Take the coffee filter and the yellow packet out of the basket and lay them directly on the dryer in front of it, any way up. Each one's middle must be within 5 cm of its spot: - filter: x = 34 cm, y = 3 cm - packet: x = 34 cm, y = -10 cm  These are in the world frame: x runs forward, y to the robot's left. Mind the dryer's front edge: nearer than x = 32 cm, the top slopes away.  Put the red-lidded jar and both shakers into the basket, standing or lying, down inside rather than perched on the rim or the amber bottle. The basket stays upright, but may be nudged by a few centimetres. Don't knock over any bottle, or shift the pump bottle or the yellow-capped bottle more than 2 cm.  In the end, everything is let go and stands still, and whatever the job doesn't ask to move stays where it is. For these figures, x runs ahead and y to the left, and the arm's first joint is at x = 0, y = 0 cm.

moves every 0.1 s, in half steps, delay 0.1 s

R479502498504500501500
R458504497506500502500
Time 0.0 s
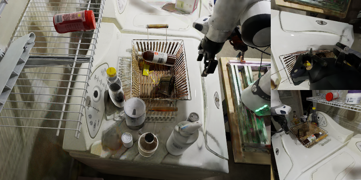C563 R571678362492598482503482402088e686574357

R428508493509500504500
R405512490514502503500
R406512489514502501500
R399516490514502501500
R398516492514502501500
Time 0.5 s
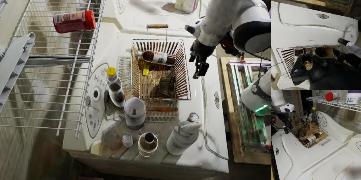C563 R560679360489599488504488401088e677571357

R401514495514502501500
R409512496514502501500
R420510496512502503500
R430508498510502502500
R441506498507502503500
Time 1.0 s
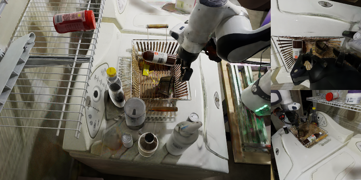C563 R546681359488599495504495400088e663568356

R453504499507502503500
R460504499507502503500
R464502499506502502500
R466502499506502502500
R466500499506502502500
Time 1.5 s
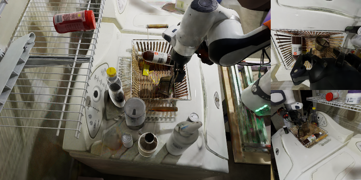C563 R541682358488599497503497400088e656568355

R466502499506502502500
R470502499505502504500
R476500501
R482500502
R485498500
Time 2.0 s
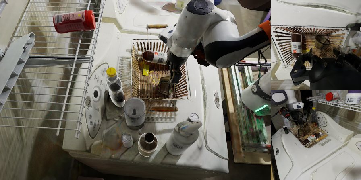C563 R538683358487599498503499400088e654568355

R487498501
R487498501
R489500500
R494500500
hold
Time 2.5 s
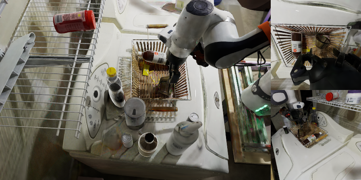C563 R536682358486599499503500400088e653568355

hold
hold
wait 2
R494522498500508500500
R489544496500516500500
R485572494501526498500
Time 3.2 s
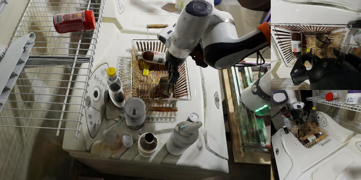C563 R535683358485599500499500400088e650568355

R486588497501528498500
R489588500501528498500
R495564502500520500500
R498550506500516500500
R500540506500516500500
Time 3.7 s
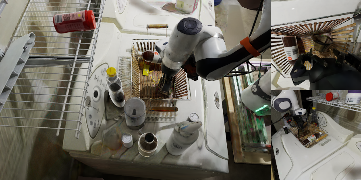C563 R532697356486599502485500401088e640569355

R501536509500514500500
R502532507500514500500
R503530508500512500500
R503526508500510500500
R504524506500508500500
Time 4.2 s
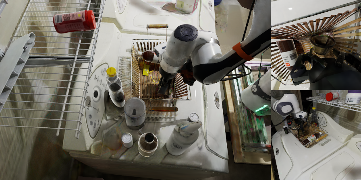C563 R531703357486599503477500403088e636570355

R504522506500508500500
R504522506500508500500
R504516506500506500500
R504512506
R504506506
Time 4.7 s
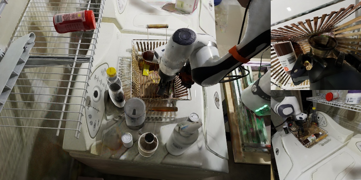C563 R531706357487599504473500404088e633571355

R506502507
R506500507
R506500507500502500460
R504500506500500500460
R505500504500500500460
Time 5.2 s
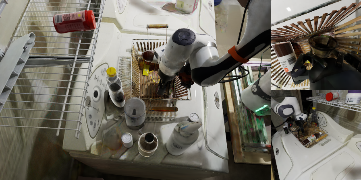C563 R531706357487599504472500404076e633571355

R506500502500500500460
R506502500500500500460
R506500500500500500460
R506500500
R506500500
R506500500
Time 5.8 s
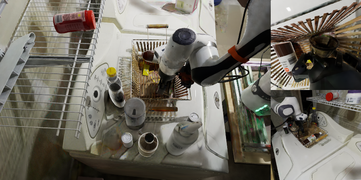C563 R531706357486599504472500404076e633571355

R504502500
R504502500
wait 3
R502474501
R502448501
R503404499
R503364499
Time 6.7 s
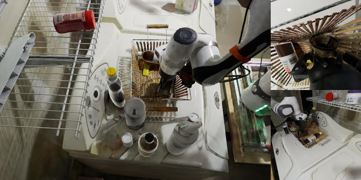C563 R532703358487599504472500404076e637570355

R527344491500496500490
R552342482497490501490
R577374474497486501490
R594408468496484500490
R602436465496482500490
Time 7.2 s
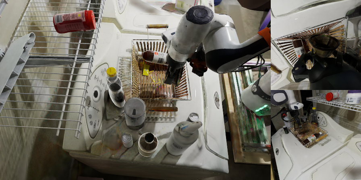C563 R540681357486599506474502403076e656568354

R579460469496486500490
R579472469493484502490
R582480466493482502490
R594482464493480502490
R573482468493484502490
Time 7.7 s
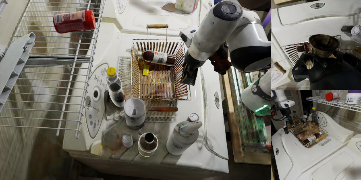C563 R555678354485599506481503402076e674570354

R564504469493482502490
R557528469493480502490
R554548467493478502490
R529566471492480503490
R505574476493482506490
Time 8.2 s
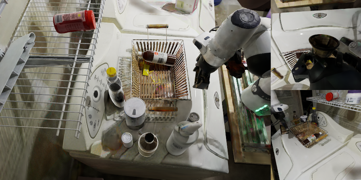C563 R566685352485599505490503401076e683573355

R488574480491484505490
R481556482493486502490
R476550484494488500490
R471544486494490500490
R470540488495490502490
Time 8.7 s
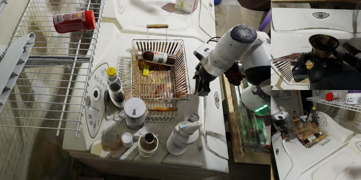C563 R567697350483599503495502400076e677571355

R471536491496492500490
R473530492496492500490
R474518494496494500490
R474514496496494500490
R474512496497494501490
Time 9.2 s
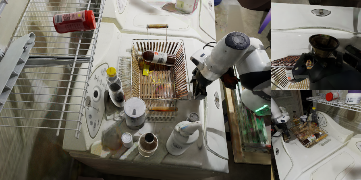C563 R567703350483599502496502400076e670569354

R474512496497492501490
R473514498497492501490
R473514498497492501490
R475510499497494501490
R477504499497494501490
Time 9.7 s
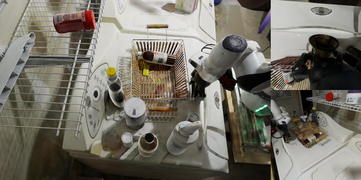C563 R566707349483599502498501400076e666568354

R477498499
R476496501
R476496501497496501514
R476496501497496501512
R478496500497496501512
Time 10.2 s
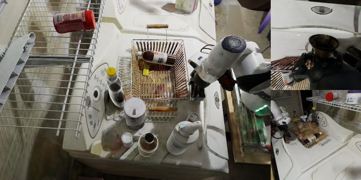C563 R565707350483599501499501400082e664568354

R484496496497498501506
R490498494
R497500492
R500500494
R501500496
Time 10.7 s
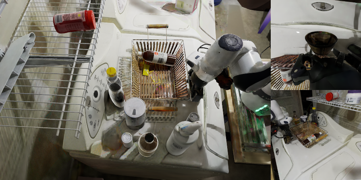C563 R563707349483598500500500400088e662568355

hold
hold
hold
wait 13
R506472500500504500500
R511444500500508500500
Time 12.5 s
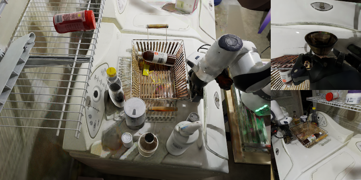C563 R563707349482598500499500400088e665569355

R521400502499516497500
R530364501500524496500
R530338501499532497500
R530326501499536497500
R515342512499546497500
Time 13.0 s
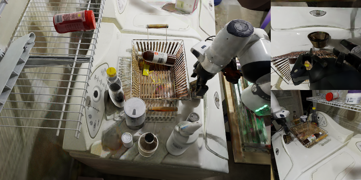C563 R565686349483599499489497401088e681572355

R499364525500552496500
R475406537499558491492
R456442545498562488492
R438476549499562487489
R427500549498562484495
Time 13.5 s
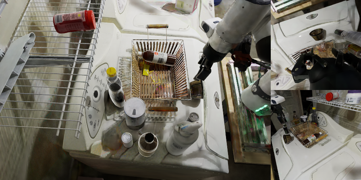C563 R562667354482598501459494409079e688575353

R416518549498562484492
R408530548496562483495
R424526535497548486500
R420532533498546488495
R415534535497548490495
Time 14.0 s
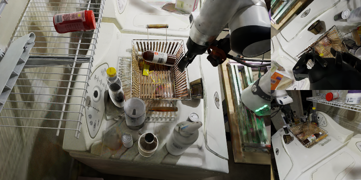C563 R551671362489599503434494425069e672570351

R428528530498540493500
R422534534498544493495
R416538538498548493495
R427532532498542493500
R421538536499544491495
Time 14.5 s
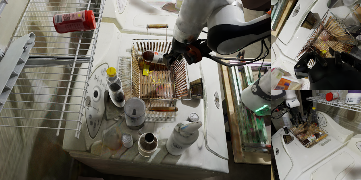C563 R541675367491600503419494442060e658568352

R416542538499546491495
R427536533499540491500
R423542536499542491495
R419548541499546491495
R430540535500540494500
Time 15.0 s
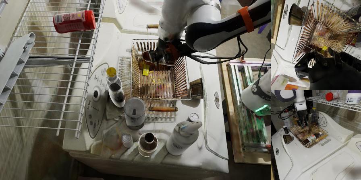C563 R529681374495600501407495465050e641569356

R428550536500542494500
R430556537501544492500
R437550533501540492500
R450556530501536492495
R461558523502532494495
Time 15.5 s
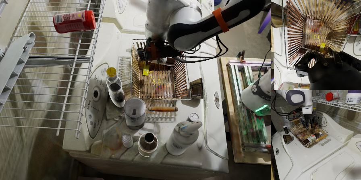C563 R520688378497600500401497484049e630572360

R471556519502530494500
R477550515502526494500
R482538512502520494500
R485530511503516497500
R486528509503514497500
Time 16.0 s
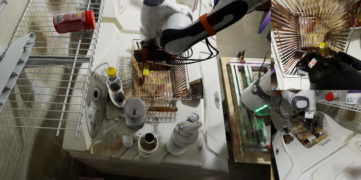C563 R517696380499600499400498497045e622575362

R488526508503514497500
R491528507501514496500
R491530505501514496500
R491530505501514496500
R492524503503512497500
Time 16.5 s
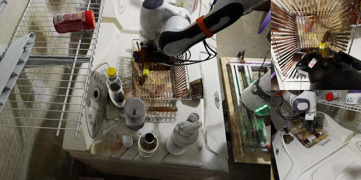C563 R516700380499600499400499502045e620576363

R492518503503510497500
R492512503503508497500
R492510503503508497500
R492510503503508497500
R492510503503508497500
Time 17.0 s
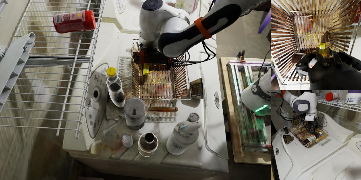C563 R516701380499600499400499504045e619577363

R492508503503506497500
R495506502
R497504501
hold
hold
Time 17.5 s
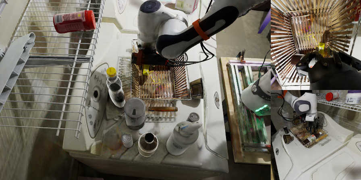C563 R515702380500600500400500507045e618577363

R504498501
R504498500
R504498500
R505498498
R504498500
R504498500
R504498500
R503498499
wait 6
R502504501500502500500
R504510501500504500500
R504512500500506500500
R504518500500510500500
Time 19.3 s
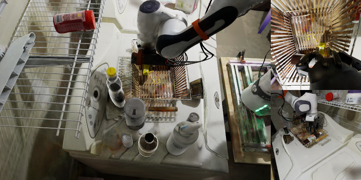C563 R515702381500600500400500507045e618578363

R505524498500512500500
R503526497500512500500
R501530498499508502500
R498532499499506502500
R496532500
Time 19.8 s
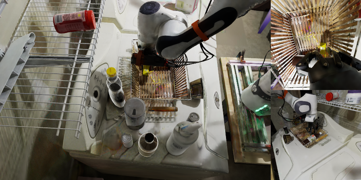C563 R517704381502600500401502511045e617578363

R494532500
R492534499500504504500
R492532499500504504500
R492534499500504504500
R492534499500504504500
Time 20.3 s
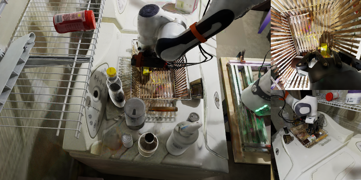C563 R517707381503600500401503512045e616579364

R492532499500504506500
R492532499500502506500
R492532499500502504500
R500500500500500500500
R500500500
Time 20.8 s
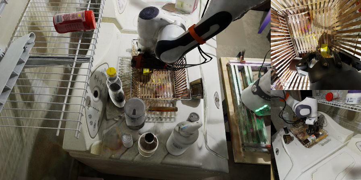C563 R517710381503600500401503512045e615579364

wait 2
R500496500
R500496500
R500496500500500500460
R500496500500500500460
R500498500500500500460
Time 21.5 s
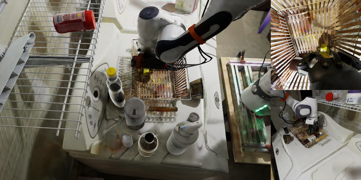C563 R517709381502600500401502512031e615579364

R502500501500500500469
R502500501500500500479
R503504499500500500489
R503504499
R503504499
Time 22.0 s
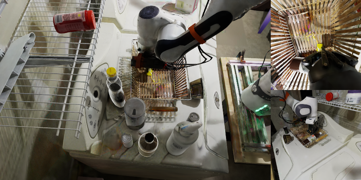C563 R517708381502600500401502512000e615579364

R503504499
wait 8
R500494500
R500484500
R503480497
R506476496
R509476495499502502540
R513476494499502504540
R510480495499502504540
R507482494499502504532
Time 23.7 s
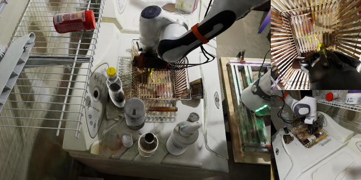C563 R519707380502600500401502511023e617578363

R502484494499504504522
R496486494499504504513
R493486495
R491486496
R488486497
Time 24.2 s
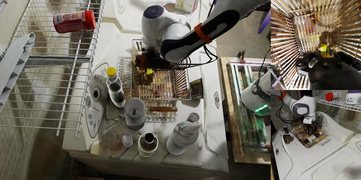C563 R521707380503600501401502512045e619577363

R488488497499504504500
R488488497
R488488497
R491490496
R494494498
R496498500
hold
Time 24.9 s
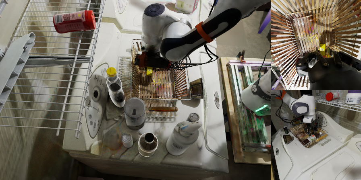C563 R520705379501600500401501513045e619577362

R497502501
R497502501
R497502501
R497502501
hold
hold
R497504501
R497504501
R500504500
R500504500
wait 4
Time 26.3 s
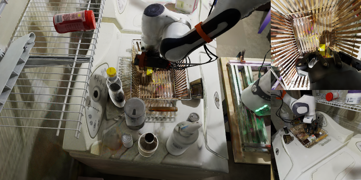C563 R519705379501600500401501513045e619577362

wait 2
R499506502506498500500
R500510504513496501500
R500512504515496500500
R500516506518494498500
R502520507520494499500
R501518509517494500500
R502518507513496501500
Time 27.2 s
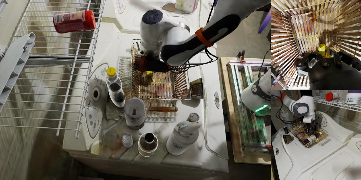C563 R519708380502600509401501510045e617577362

R502520507508498501500
R503516508
R502516507
R502518505
R503516503
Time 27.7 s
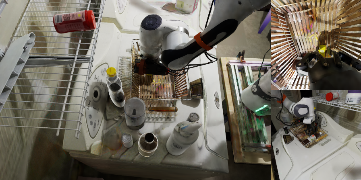C563 R519710380503599510401501510045e616578362

R503522503
R505528504
R500500500500500500500
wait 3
R500498500
hold
R500498500500500500460
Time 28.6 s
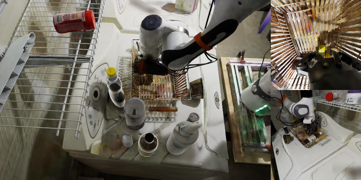C563 R518710380502599511400501510045e616578361

R502498501500500500460
R502498501500500500460
R504500500500500500468
R504500500500500500471
R504500500500500500471
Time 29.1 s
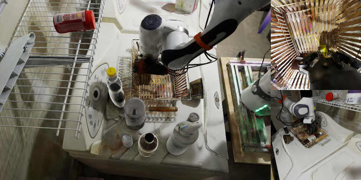C563 R518710380502599511400501510028e616578361

R504500500500500500472
R504500500
R504500500
R504500500
R504500500
R504500500
R504500500
R504500500
R504500500
R504500500
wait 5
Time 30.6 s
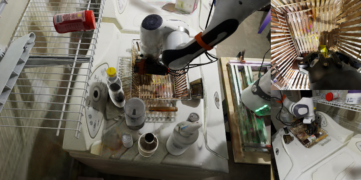C563 R519709380502599511400501510028e617577361

hold
R497484480
R499466459500496500490
R497422454500482500490
R498378456500468500490
R508350473498456499490
R519338490498448499490
R548354504498444499490
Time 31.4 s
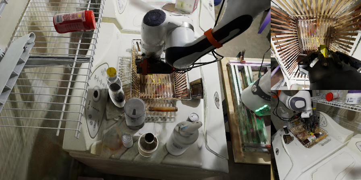C563 R520693374500599511400501493028e626574358

R574376510498442499490
R591408514499446497490
R601432516499452497490
R603444517498456499490
R577460511498468499490
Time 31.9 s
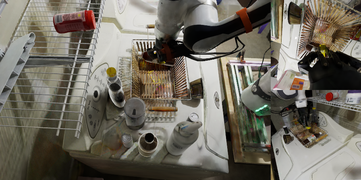C563 R533677376498599510407502464028e645569356

R577464511499470502490
R581466513500470500490
R590464516500466500490
R574466514500472500490
R578468516499470502490
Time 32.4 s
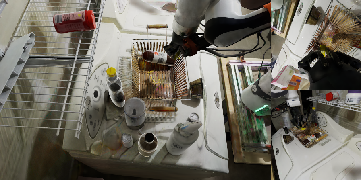C563 R548673378497600509414502449028e661568354

R582470515499466502490
R592472517499462502490
R570474514501472503490
R573484516501466503490
R577494517502460501490
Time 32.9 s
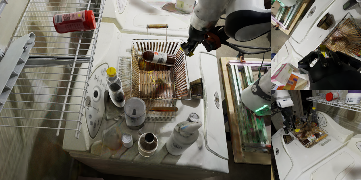C563 R560671380495600507423500436028e676570353

R570498519504462500490
R567516520504458501490
R561532520504452501490
R543528517504460501490
R522544515503462503490
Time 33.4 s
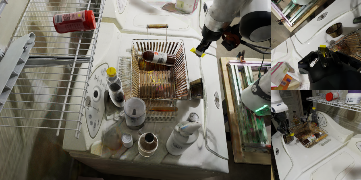C563 R575676381495600504441501419028e687574352

R503556514504462506490
R494568515504460506490
R488578515505460504490
R479584515506462502490
R474586518504464501490
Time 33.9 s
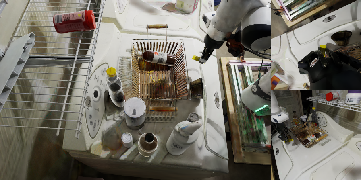C563 R578690381492600503459499409028e687574355

R471566519504472500490
R472558521504474500490
R470548521504476500490
R470544521506478502490
R472540521506480502490
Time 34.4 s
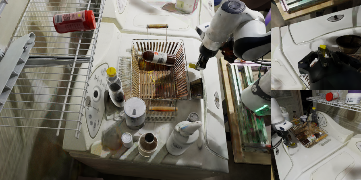C563 R577702381492600501471499404028e677571358

R475532520506482502490
R477520521504486501490
R477514521504488501490
R477512521504488501490
R475514520504488501490
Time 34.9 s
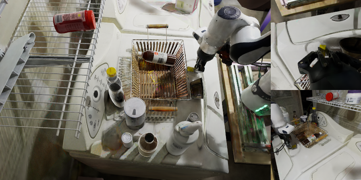C563 R576707381492600501476499403028e670569360

R476516518506488502490
R476518518506488502490
R476512518506488502490
R477506519504490501490
R477502519504492501490
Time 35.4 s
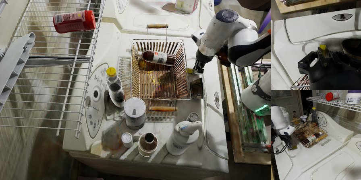C563 R576710381492600501480499402028e666569360

R477498521504492501490
R477496521504494501490
R477496519504494501522
R478496517504494501522
R483498515504496501522
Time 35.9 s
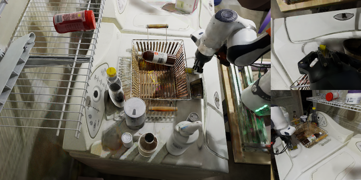C563 R574710382492600501482499402036e665569361

R490500509502498501514
R497500503
hold
hold
hold
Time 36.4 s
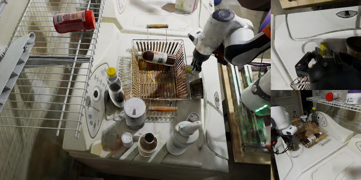C563 R573710383491600502483500402050e663568361

hold
hold
hold
hold
hold
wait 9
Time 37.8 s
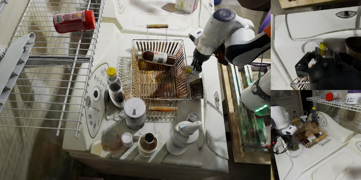C563 R573710383491600502483500401050e666569361

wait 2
R499476502
R499452502501500503500
R500410500503502503500
R502376501502502505500
R505360476503502508500
R512360453506504513500
R519394426505504515509
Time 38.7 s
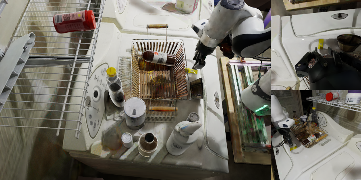C563 R572692381487599502483500401050e682573359

R523428408503506514509
R527460399502506512506
R527482394502506512505
R522492395502506512505
R519496396502506512505
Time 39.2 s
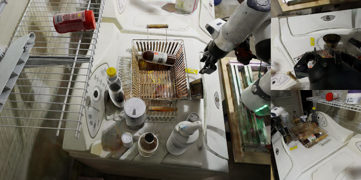C563 R575683364478597505482501402065e701582357

R511498397502506512500
R502498397502504512500
R495500399502504512500
R484504399502504512506
R478508399502506512506e463472507
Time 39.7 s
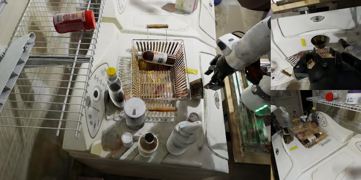C563 R575681346470595507480501402066e706586359

R470510400502506512500e448460497
R460510398501504509500
R452510399501504509500
R448508402502504507500
R457508423
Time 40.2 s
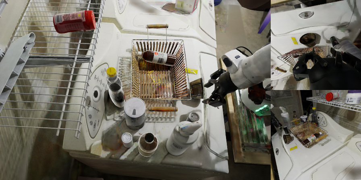C563 R570681331461592509478501402070e701582359

R461510431500502500500
R462510438500502500500
R463508442
R464508449501502503500
R467508457
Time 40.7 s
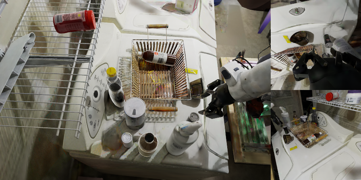C563 R566681322459591509478500402070e694577355

R471508465
R474508468
R474508468502502501500
R476508469
R476508469
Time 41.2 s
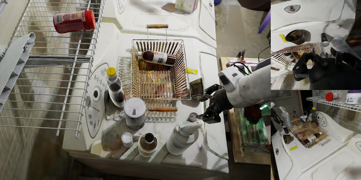C563 R563681318458590510477500403070e689575352

R479508472
R482508476
R484508481
R485508483
R487506484
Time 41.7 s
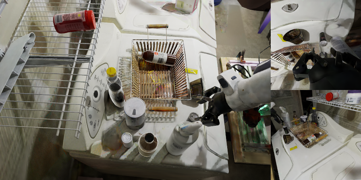C563 R562681316458590510477500403070e687574351

R487506484
R488506487
R491506490
R495504496
hold
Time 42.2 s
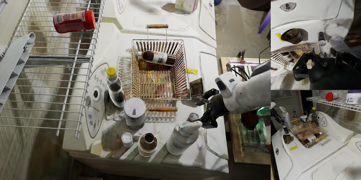C563 R560682314458590511477501403070e684573349

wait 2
R504498501
R504498501
R504498501
R504498501
R504498501
R504498501
R504498501
R504498501
R504500501
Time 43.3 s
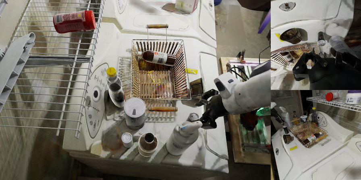C563 R559682314458590510477501403070e683573349

R504502501
R504502501
hold
hold
hold
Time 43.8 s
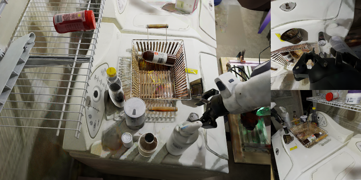C563 R560682314458590511477501403070e684573349

hold
R503524499
R503544499
R503548499
R498552499
R493550502
R489546500
R489542500
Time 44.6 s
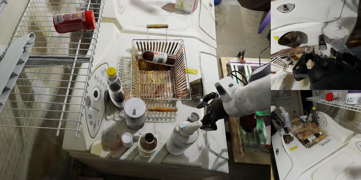C563 R562690314457590511477501403070e681572347

R490534498
R490530498
R490528498
R490528498
R489528500
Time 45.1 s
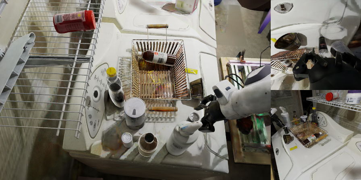C563 R562694314457590511477501403070e677571344

R489522500
R492518499
R492512499
R492508499
R492508499498500499460
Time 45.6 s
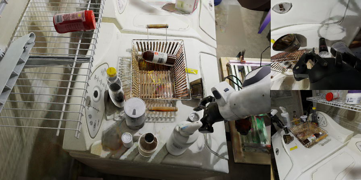C563 R562696314458590511477501403070e675571343

R490508498500500500460
R492508499500500500460
R494506500498502499460
R494502498498500499460
R497500497500500500460
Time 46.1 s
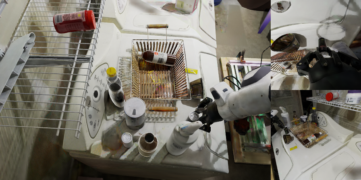C563 R560697314457590511477501403040e673571342

R499500497500500500460
R501500498500500500460
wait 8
R500474500
R500446500
R502402501
R501360503
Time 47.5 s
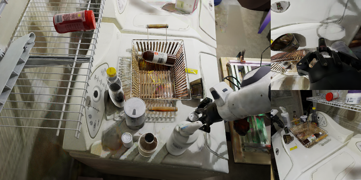C563 R560695314458590511476500403040e675571344

R495336517
R494326532502492501490
R488358553500490500490
R483392566499486497490
R480424574497486497490
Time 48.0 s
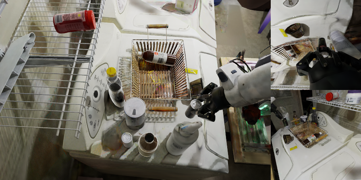C563 R555668319455589512477501403040e688575352

R488454553498488495490
R482468557498486495490
R477474564500486496490
R468476580500484496490
R472480566501486498490
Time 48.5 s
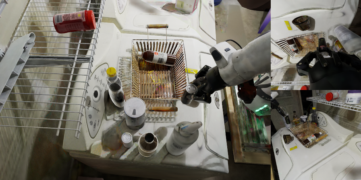C563 R551663331456590508482500402040e689575355

R466490570501486498490
R460500570500484500490
R451506580500484500490
R459506566500486500490
R460524557500486500490
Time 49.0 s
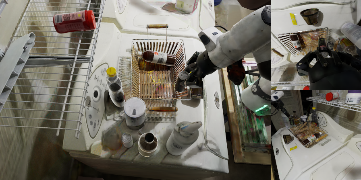C563 R545664344457590506487500401040e685573357

R462542552502486501490
R462558554502486501490
R472548545502488501490
R481560531500490500490
R488570519501492503490
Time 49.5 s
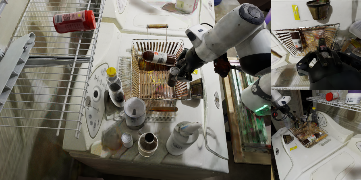C563 R540672351457590505490500400040e676570357

R493578512501492503490
R498566510501494503490
R498560510
R497548507
R497542507
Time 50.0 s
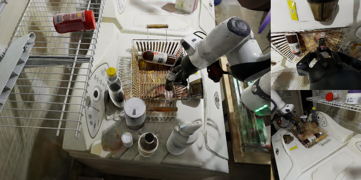C563 R539686353457590504493501400040e665568356

R498536506
R499530504
R499518502
R499512502
R499510502
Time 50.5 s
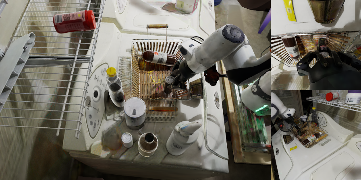C563 R539692353457590503494501400040e658568356

R500510504
R500512504
R500514504
R500510504
R499504504
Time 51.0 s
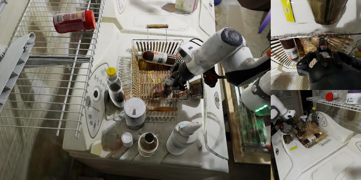C563 R539695353457590503494501400040e655568355

hold
R501494503
R501494503
R501494503499500502522
R501494503499500502522
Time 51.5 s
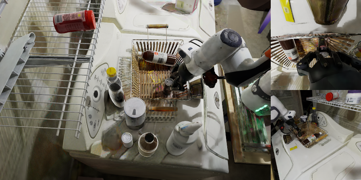C563 R539696353457590503494501400040e654568355

R501496503499500502522
R503496503499500502515
R503498503500500500506
R505498504
R503496503
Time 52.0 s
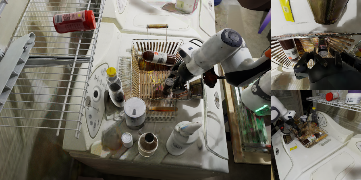C563 R539696353456590503494500400062e654568355

R503496503
R504498501
hold
hold
hold
hold
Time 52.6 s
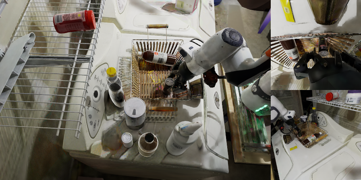C563 R539695354456590503493500400062e655568355

hold
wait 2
R500474500
R500448500
R491406490499504497500
R482372480499506497500
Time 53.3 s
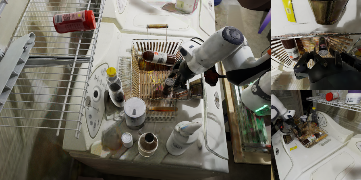C563 R539691354457590503493501400062e659568356

R467384459497514497500
R454408443494520493500
R445440431494526489500
R452472442495522490500
R442490439494524489500
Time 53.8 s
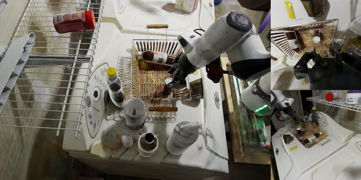C563 R534673345460592505485499401062e666569355

R434502433492528486500
R425504423491534484500
R433506435494528487500
R428508431492528486500
R425510428492530486500
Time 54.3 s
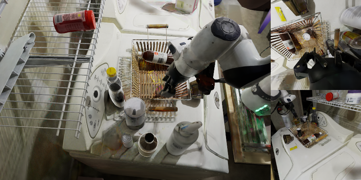C563 R527671335467594506472497404062e656568353

R420510419491534484500
R432510432492528486500
R430514427492530486505
R428514426492532486505
R421512417491536486500
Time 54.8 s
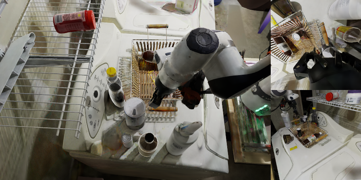C563 R518671324476597507458496409067e642569350

R433512431492528488500
R430516427492530486500
R429518425492532486500
R422516415491536484500
R432516428492530486500
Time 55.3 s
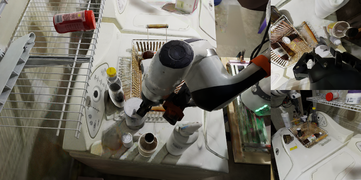C563 R509671312484598506444496417067e628573347

R431520425492530486500
R427524424492534486500
R426524419491536486500
R436524432492530488500
R442532441492528488500
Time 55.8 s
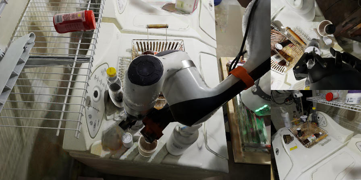C563 R500672301491600504433497426067e615580343

R448538452494528489500
R455538456494528489500
R460538460495526490500
R467532470497520492500
R474532479496518494500
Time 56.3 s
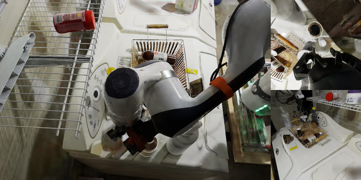C563 R495676295497600502426499433067e606586341

R480532486498516495500
R485532490498516495500
R486532492498514495500
R488534493498514495500
R488534493498514495500
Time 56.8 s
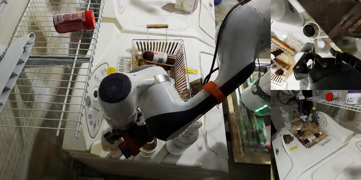C563 R494679293499600501424500435067e603589340

R487528495497514497500
R487522495499512497500
R486518497499512497500
R486516497498512499500
R486516497498512499500
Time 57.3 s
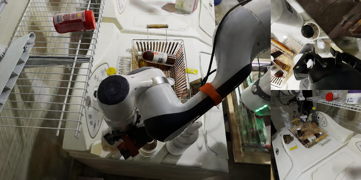C563 R494680293500600501423501437067e602590339

R488516497499512497500
R488514497498508499500
R490512498
R494506500
hold
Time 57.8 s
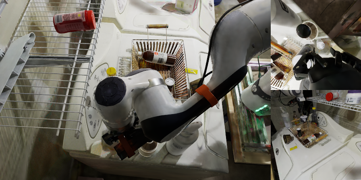C563 R493683293501600501420501440067e600591339

R499496497
R501496496
R503498497
R505498498
R504500500
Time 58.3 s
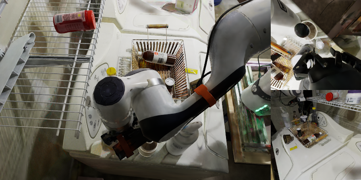C563 R492683293500600500420500440067e600591339

hold
R503500503
R503500503
R503500503
R504500501
R504500501
R504500501
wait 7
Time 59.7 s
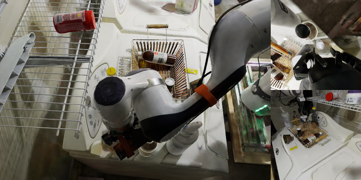C563 R493682293501600500420501440067e600591339

hold
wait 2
R504524500
R509544499
R511546500
R509548499
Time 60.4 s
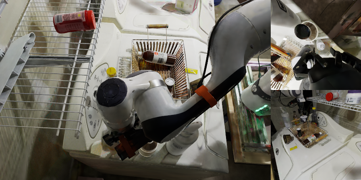C563 R493685293500600500420500440067e600591340

R504542501
R500538500
R497534501
R494530500
R491528501
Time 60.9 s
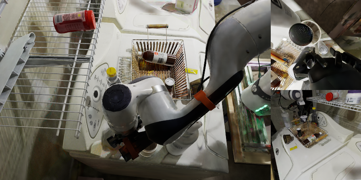C563 R496692293501600500420500440067e600591340

R489528500
R489530500
R489530500
R487526499
R487520499
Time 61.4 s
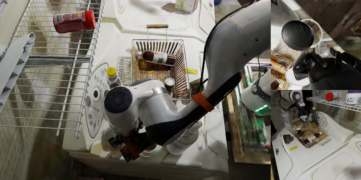C563 R496695293501600499420500440067e600591340

R487514501
R487510501
R487510501502502501460
R487510501502502501460
R487508499502502501460
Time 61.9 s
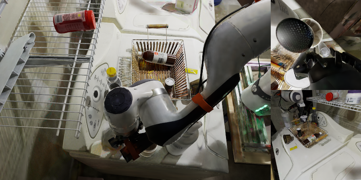C563 R496697293501600499420500440053e599592340

R487506499502502501460
R490502498502500501460
R494502498503500499460
R497502497503500499460
R501502498503500499460
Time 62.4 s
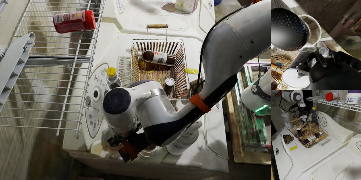C563 R494697293500600500420500440042e598593339

R504502500
R506502500
R506502500
R506502500
R506502500
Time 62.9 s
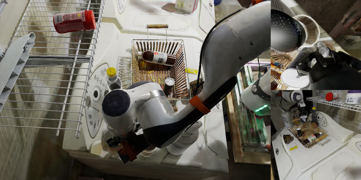C563 R494697292500600501420500440042e598593339

R506502500
R506502502
R506502502
R506502502
R506502502
R506502502
R506502502
R504476501
R504450501
R502404501498498499490
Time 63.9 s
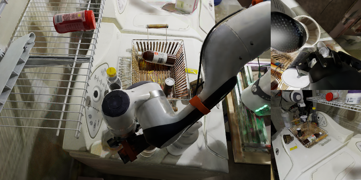C563 R494697293501600501420501440042e598593339

R498360499497496501490
R502326501497494503490
R503358499496492505490
R509356499494490504490
R529368518493486502490
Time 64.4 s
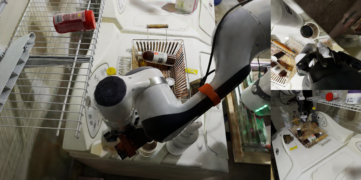C563 R494676294501600503420503440042e603589340

R546364537493484502490
R560388556493482502490
R570414568493482502490
R580444575493482502490
R568466557493486502490
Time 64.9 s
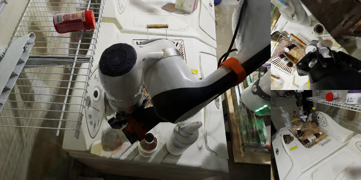C563 R500660302501600503424503435042e610583343

R566476561493486502490
R563480564494484504490
R563482574493484506490
R550482558493486508490
R543482564492486510490
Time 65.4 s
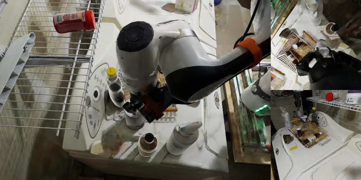C563 R511659315504600504428506431042e621576347

R537480570492486510490
R536482583492484510490
R528482565490486509490
R520482568492486510490
R515484572492484510490
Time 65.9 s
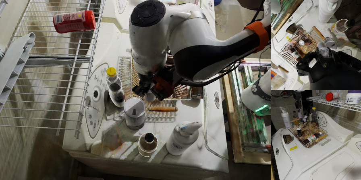C563 R517658329505600504432506427042e629572351

R511484582492484510490
R507486565492486510490
R503498563492486510490
R501512563494484510490
R500526571494484510490
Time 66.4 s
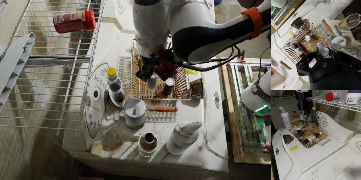C563 R518659343505600503436505423042e632571353

R500518554494486510490
R499534540494488509490
R498548527494488510490
R496566522494488510490
R493554517494488509490
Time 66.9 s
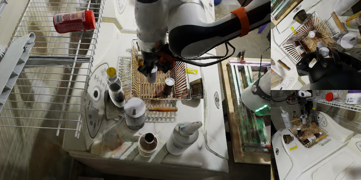C563 R519669352504600503440505420042e631571354

R491562512494490509490
R489566506496490509490
R488572502496492511490
R488556502496492509490
R488550502496492509490
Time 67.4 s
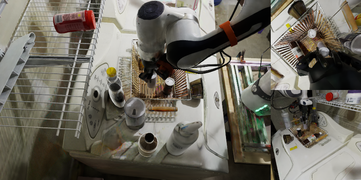C563 R520682353504600502441504419042e628572355

R488538504496492509490
R486534503496492509490
R488528504496492509490
R485522505496492509490
R485510505496494509490
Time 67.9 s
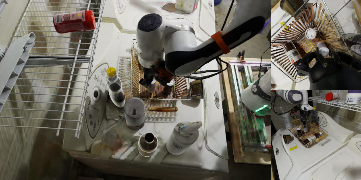C563 R520692353505600502443504418042e624574355

R485506505498494510490
R485504505498494510490
R487506506498494510490
R487508506498494510490
R487510506498494510490
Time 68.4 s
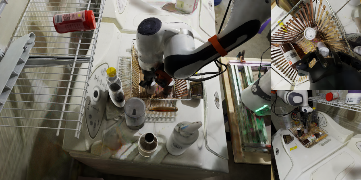C563 R520695353505600502443504418042e623575355

R487506506498494510490
R487500506498494510490
R487500506498494510490
R489500506496494509490
R489500506497494507490
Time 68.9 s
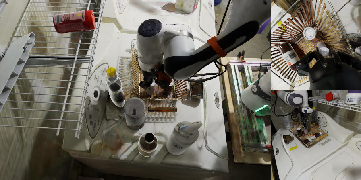C563 R519696353504600502443504418042e622575355

R489500506497494507521
R492500503497494507521
R497498501498496506521
R498498499499498504513
R499494497
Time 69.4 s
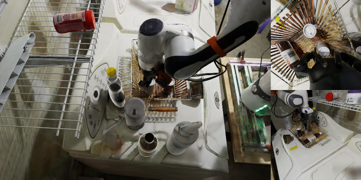C563 R518697354501600501445502417063e622575355

R500492496
R500492494
R502492494
R501492496
R503494499
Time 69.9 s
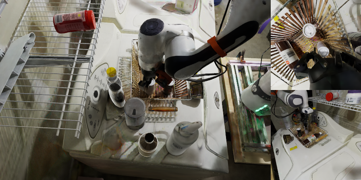C563 R518696353500600501445501416062e623575355

R504498501
R504500501
R504502500
hold
hold
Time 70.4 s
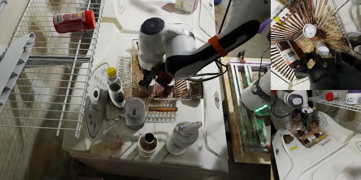C563 R518696353500600501445501417062e624574355

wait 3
R500474500502496507500
R499452502503490514500
R497414503506484528500
R495386507511478539500
R485372516513474544500
R479370526516472547500
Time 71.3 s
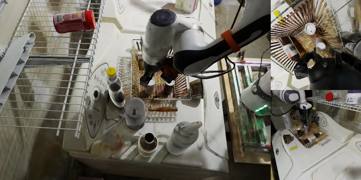C563 R515682354485599502453495412062e633571355

R466376536516472547506
R454386546516472547506
R444394555516472547508
R436398559516472547500
R429400560517474545506
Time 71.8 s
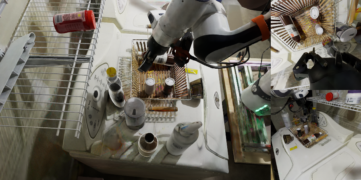C563 R507658360455589504471490405072e647568355

R425400559517474545500
R422400555515472544507
R420400555514472546500
R417398551514472546507
R412396549514472546500
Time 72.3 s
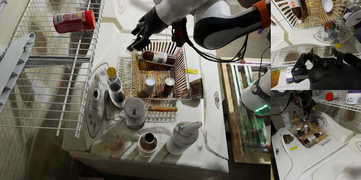C563 R495639371431572502489492401080e649568357

R411402545515474543506
R410408542514476540500
R415426535515480532505
R422438529515484527500
R437460518514490518500
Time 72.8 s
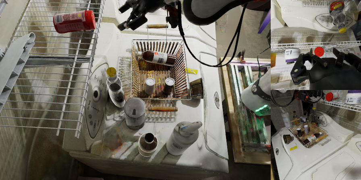C563 R485623379416554494505495400088e647568360

R451476509513494511500
R463490502511498504500
R468496500507500503500
R472496500506500502500
R473496502506500502500
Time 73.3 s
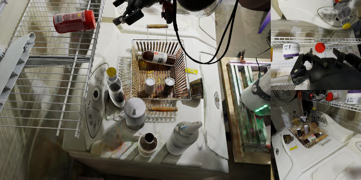C563 R481621380414550493507498400088e644569360

R478496502506500502500
R484498502
R491500501
hold
hold
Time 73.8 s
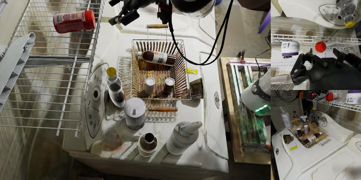C563 R478621380414550494507501400088e641569359

R504498501
R504498500
R504500500
R505500498
R505500498
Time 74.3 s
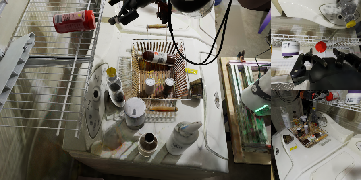C563 R478620381413550494507501400088e641569359

R505500498
R505500498
R505500498
R505500498
R505500498
R505500498
R503500497
R503502497
R503502497
R503502497
hold
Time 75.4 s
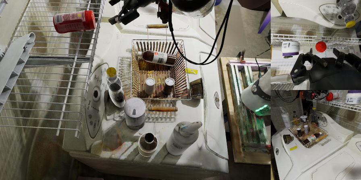C563 R479620381413550494507501400088e641569359

hold
hold
hold
hold
hold
hold
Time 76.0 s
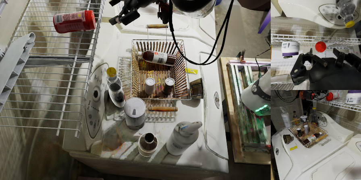C563 R479620380413550494508500400088e640569359

hold
R472506500
R445512498
R415518497
R394522497
R388524501
R407520506
R416516510
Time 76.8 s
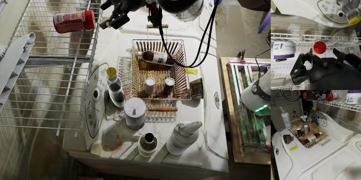C563 R468624377414550492509500400088e631572355

R428512513
R435508513
R440508511
R447508509
R450508508
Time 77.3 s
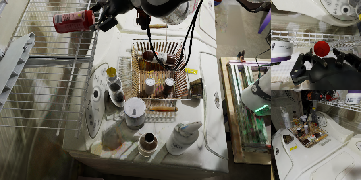C563 R460625378414550493508501400088e623575352

R455508506
R455508506
R457508505
R460508504
R466506504
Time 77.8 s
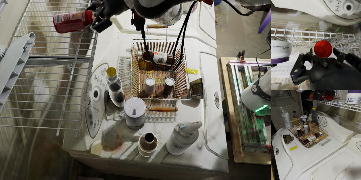C563 R456626378414550494508501400088e619576351

R473504504
R476504506
R479502505
R479504505
R481504503
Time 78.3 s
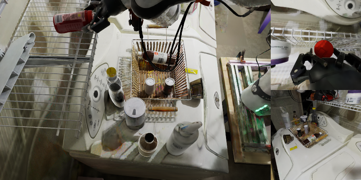C563 R455626378414550494508501400088e617577351

R486504503500502500460
R491502501500500500460
R496500500500500500460
R500498500500500500460
R504498501500500500460
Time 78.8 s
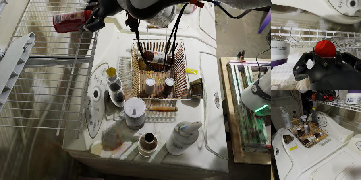C563 R452627378414550494508501400070e615579350

R504498500500500500460
R504498500500500500460
R504498500
R504498500
R504498500
R504498500
R504498500
R504498500
R504498500
R504498500
R504498500
R504498500
R504498500
R504498500
R504498500
hold
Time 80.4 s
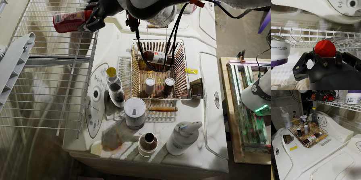C563 R453627378414550494507501400070e615579351

hold
hold
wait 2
R513478499
R528454500501500496490
R555444502501500487490
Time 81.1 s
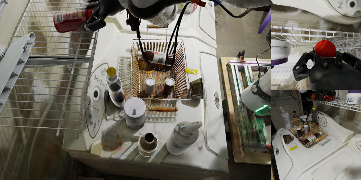C563 R454625379414551494508503400070e618577352

R578444505500500478490
R595454505498500471490
R606468505497500464490
R610476505498500463490
R602482504498500463490
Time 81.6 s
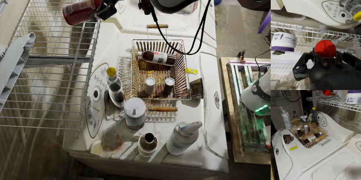C563 R468616380424565495511506401070e630572356

R600492503499500463490
R598502502500502461490
R584508501501502466490
R580520499503502465490
R578532494504502463490
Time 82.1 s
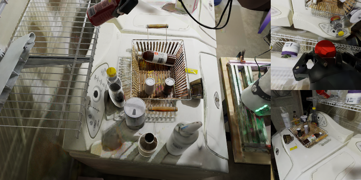C563 R487616381441581495516505401070e641569361

R569534493504504467490
R566542491504504467490
R566550491504504467490
R565554493505504465490
R563562493505504465490
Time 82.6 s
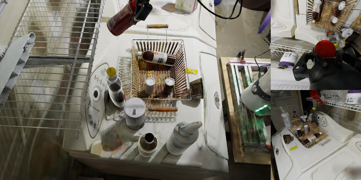C563 R501624379461592498519506402070e644569362

R561566492505504465490
R561570492507504466490
R543552495505504476490
R540554496505506476490
R542560497506506474490
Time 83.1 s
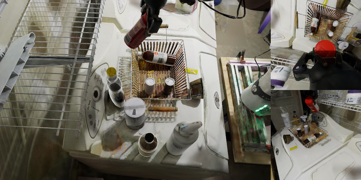C563 R512636377479598500523505403070e644569362

R548572498508506469490
R533558498506506474490
R529564498508506475490
R528570500509506471490
R534580501511506468490
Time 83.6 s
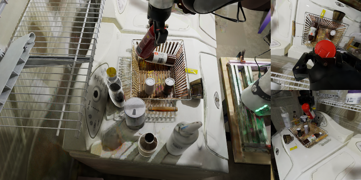C563 R521646375494600502525503403070e643569361

R523564502508506473490
R518568503508506473490
R517572505509504471490
R522584504511504468490
R513568505508504473490
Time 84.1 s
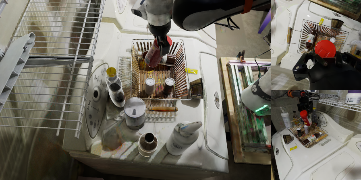C563 R529661374513599506527502404070e635570357

R504574506508502473490
R497578507507502471490
R495584507508500469490
R488568508506502474490
R483564506505502476490
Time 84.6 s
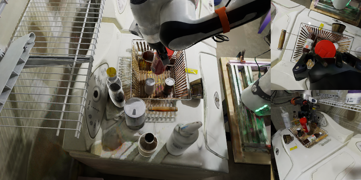C563 R533675374529595512529503404070e625574353

R481554505502502477490
R481548505502502479490
R479542505500502483490
R479536505501504486490
R480524503500504489490
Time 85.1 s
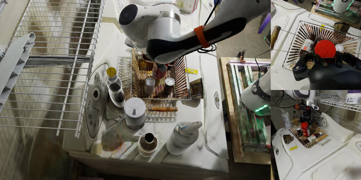C563 R533685374539591514530502405070e616578349

R482518502500504489490
R482516502499504491490
R485518500499504491490
R485520500501504492490
R485522500502504490490
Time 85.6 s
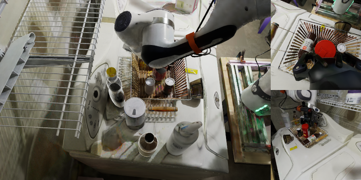C563 R532688374542589515531502405070e612581347

R485518500501504492490
R485514500500504494490
R484508502498506495490
R487504501498506495490
R487502501497506497490
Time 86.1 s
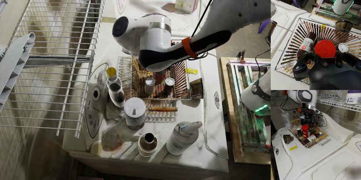C563 R532690374544588516531502405070e609583346

R487502501
R487504501
R489504500501502498518
R494502500501500498518
R498500499501500498518
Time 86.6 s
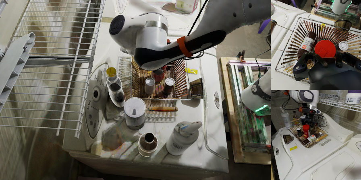C563 R530690374546588514529500404076e607584346

R500500500500500500512
hold
R504502501
R504504500
R503504499
R503504499
R503502499
R503502499
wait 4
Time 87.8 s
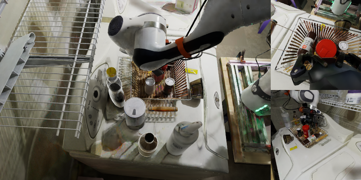C563 R530690374547587514529500404088e606585346

hold
R486478497
R475454492
R459416488
R450382485
R462372487
R472374493
R487400499
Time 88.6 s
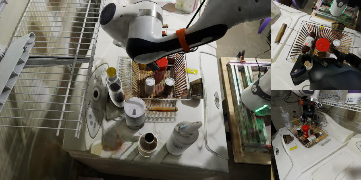C563 R524673372544588514529501404088e606585346

R497420503
R503450503
R503470503
R505484504
R505490504
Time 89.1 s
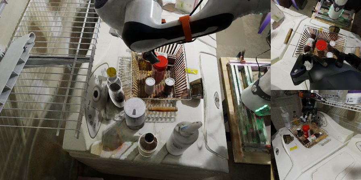C563 R523664372544589513529500404088e607584347

R505490504
R505490504
R503490503
R499492504
R498496506
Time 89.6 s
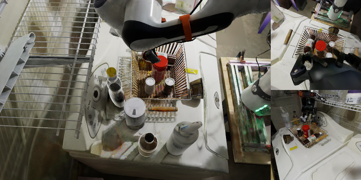C563 R524663372546588513529499404088e607584347

R496500505
R497504503
R497504501
R497504501
hold
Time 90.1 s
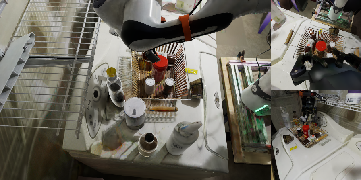C563 R523663372546588514529500404088e606585347

hold
hold
hold
hold
hold
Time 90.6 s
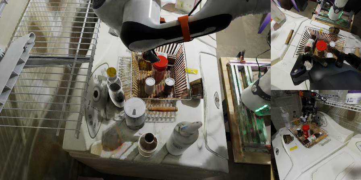C563 R523663372546588514529501404088e606585347

hold
hold
hold
hold
hold
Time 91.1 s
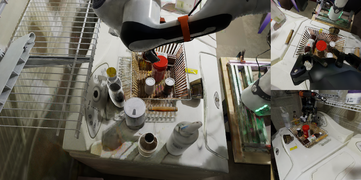C563 R523663372546588514529500404088e606585347

hold
hold
hold
hold
hold
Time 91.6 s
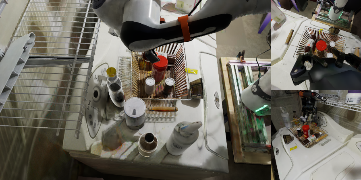C563 R523663372546588514529500404088e606585347

done
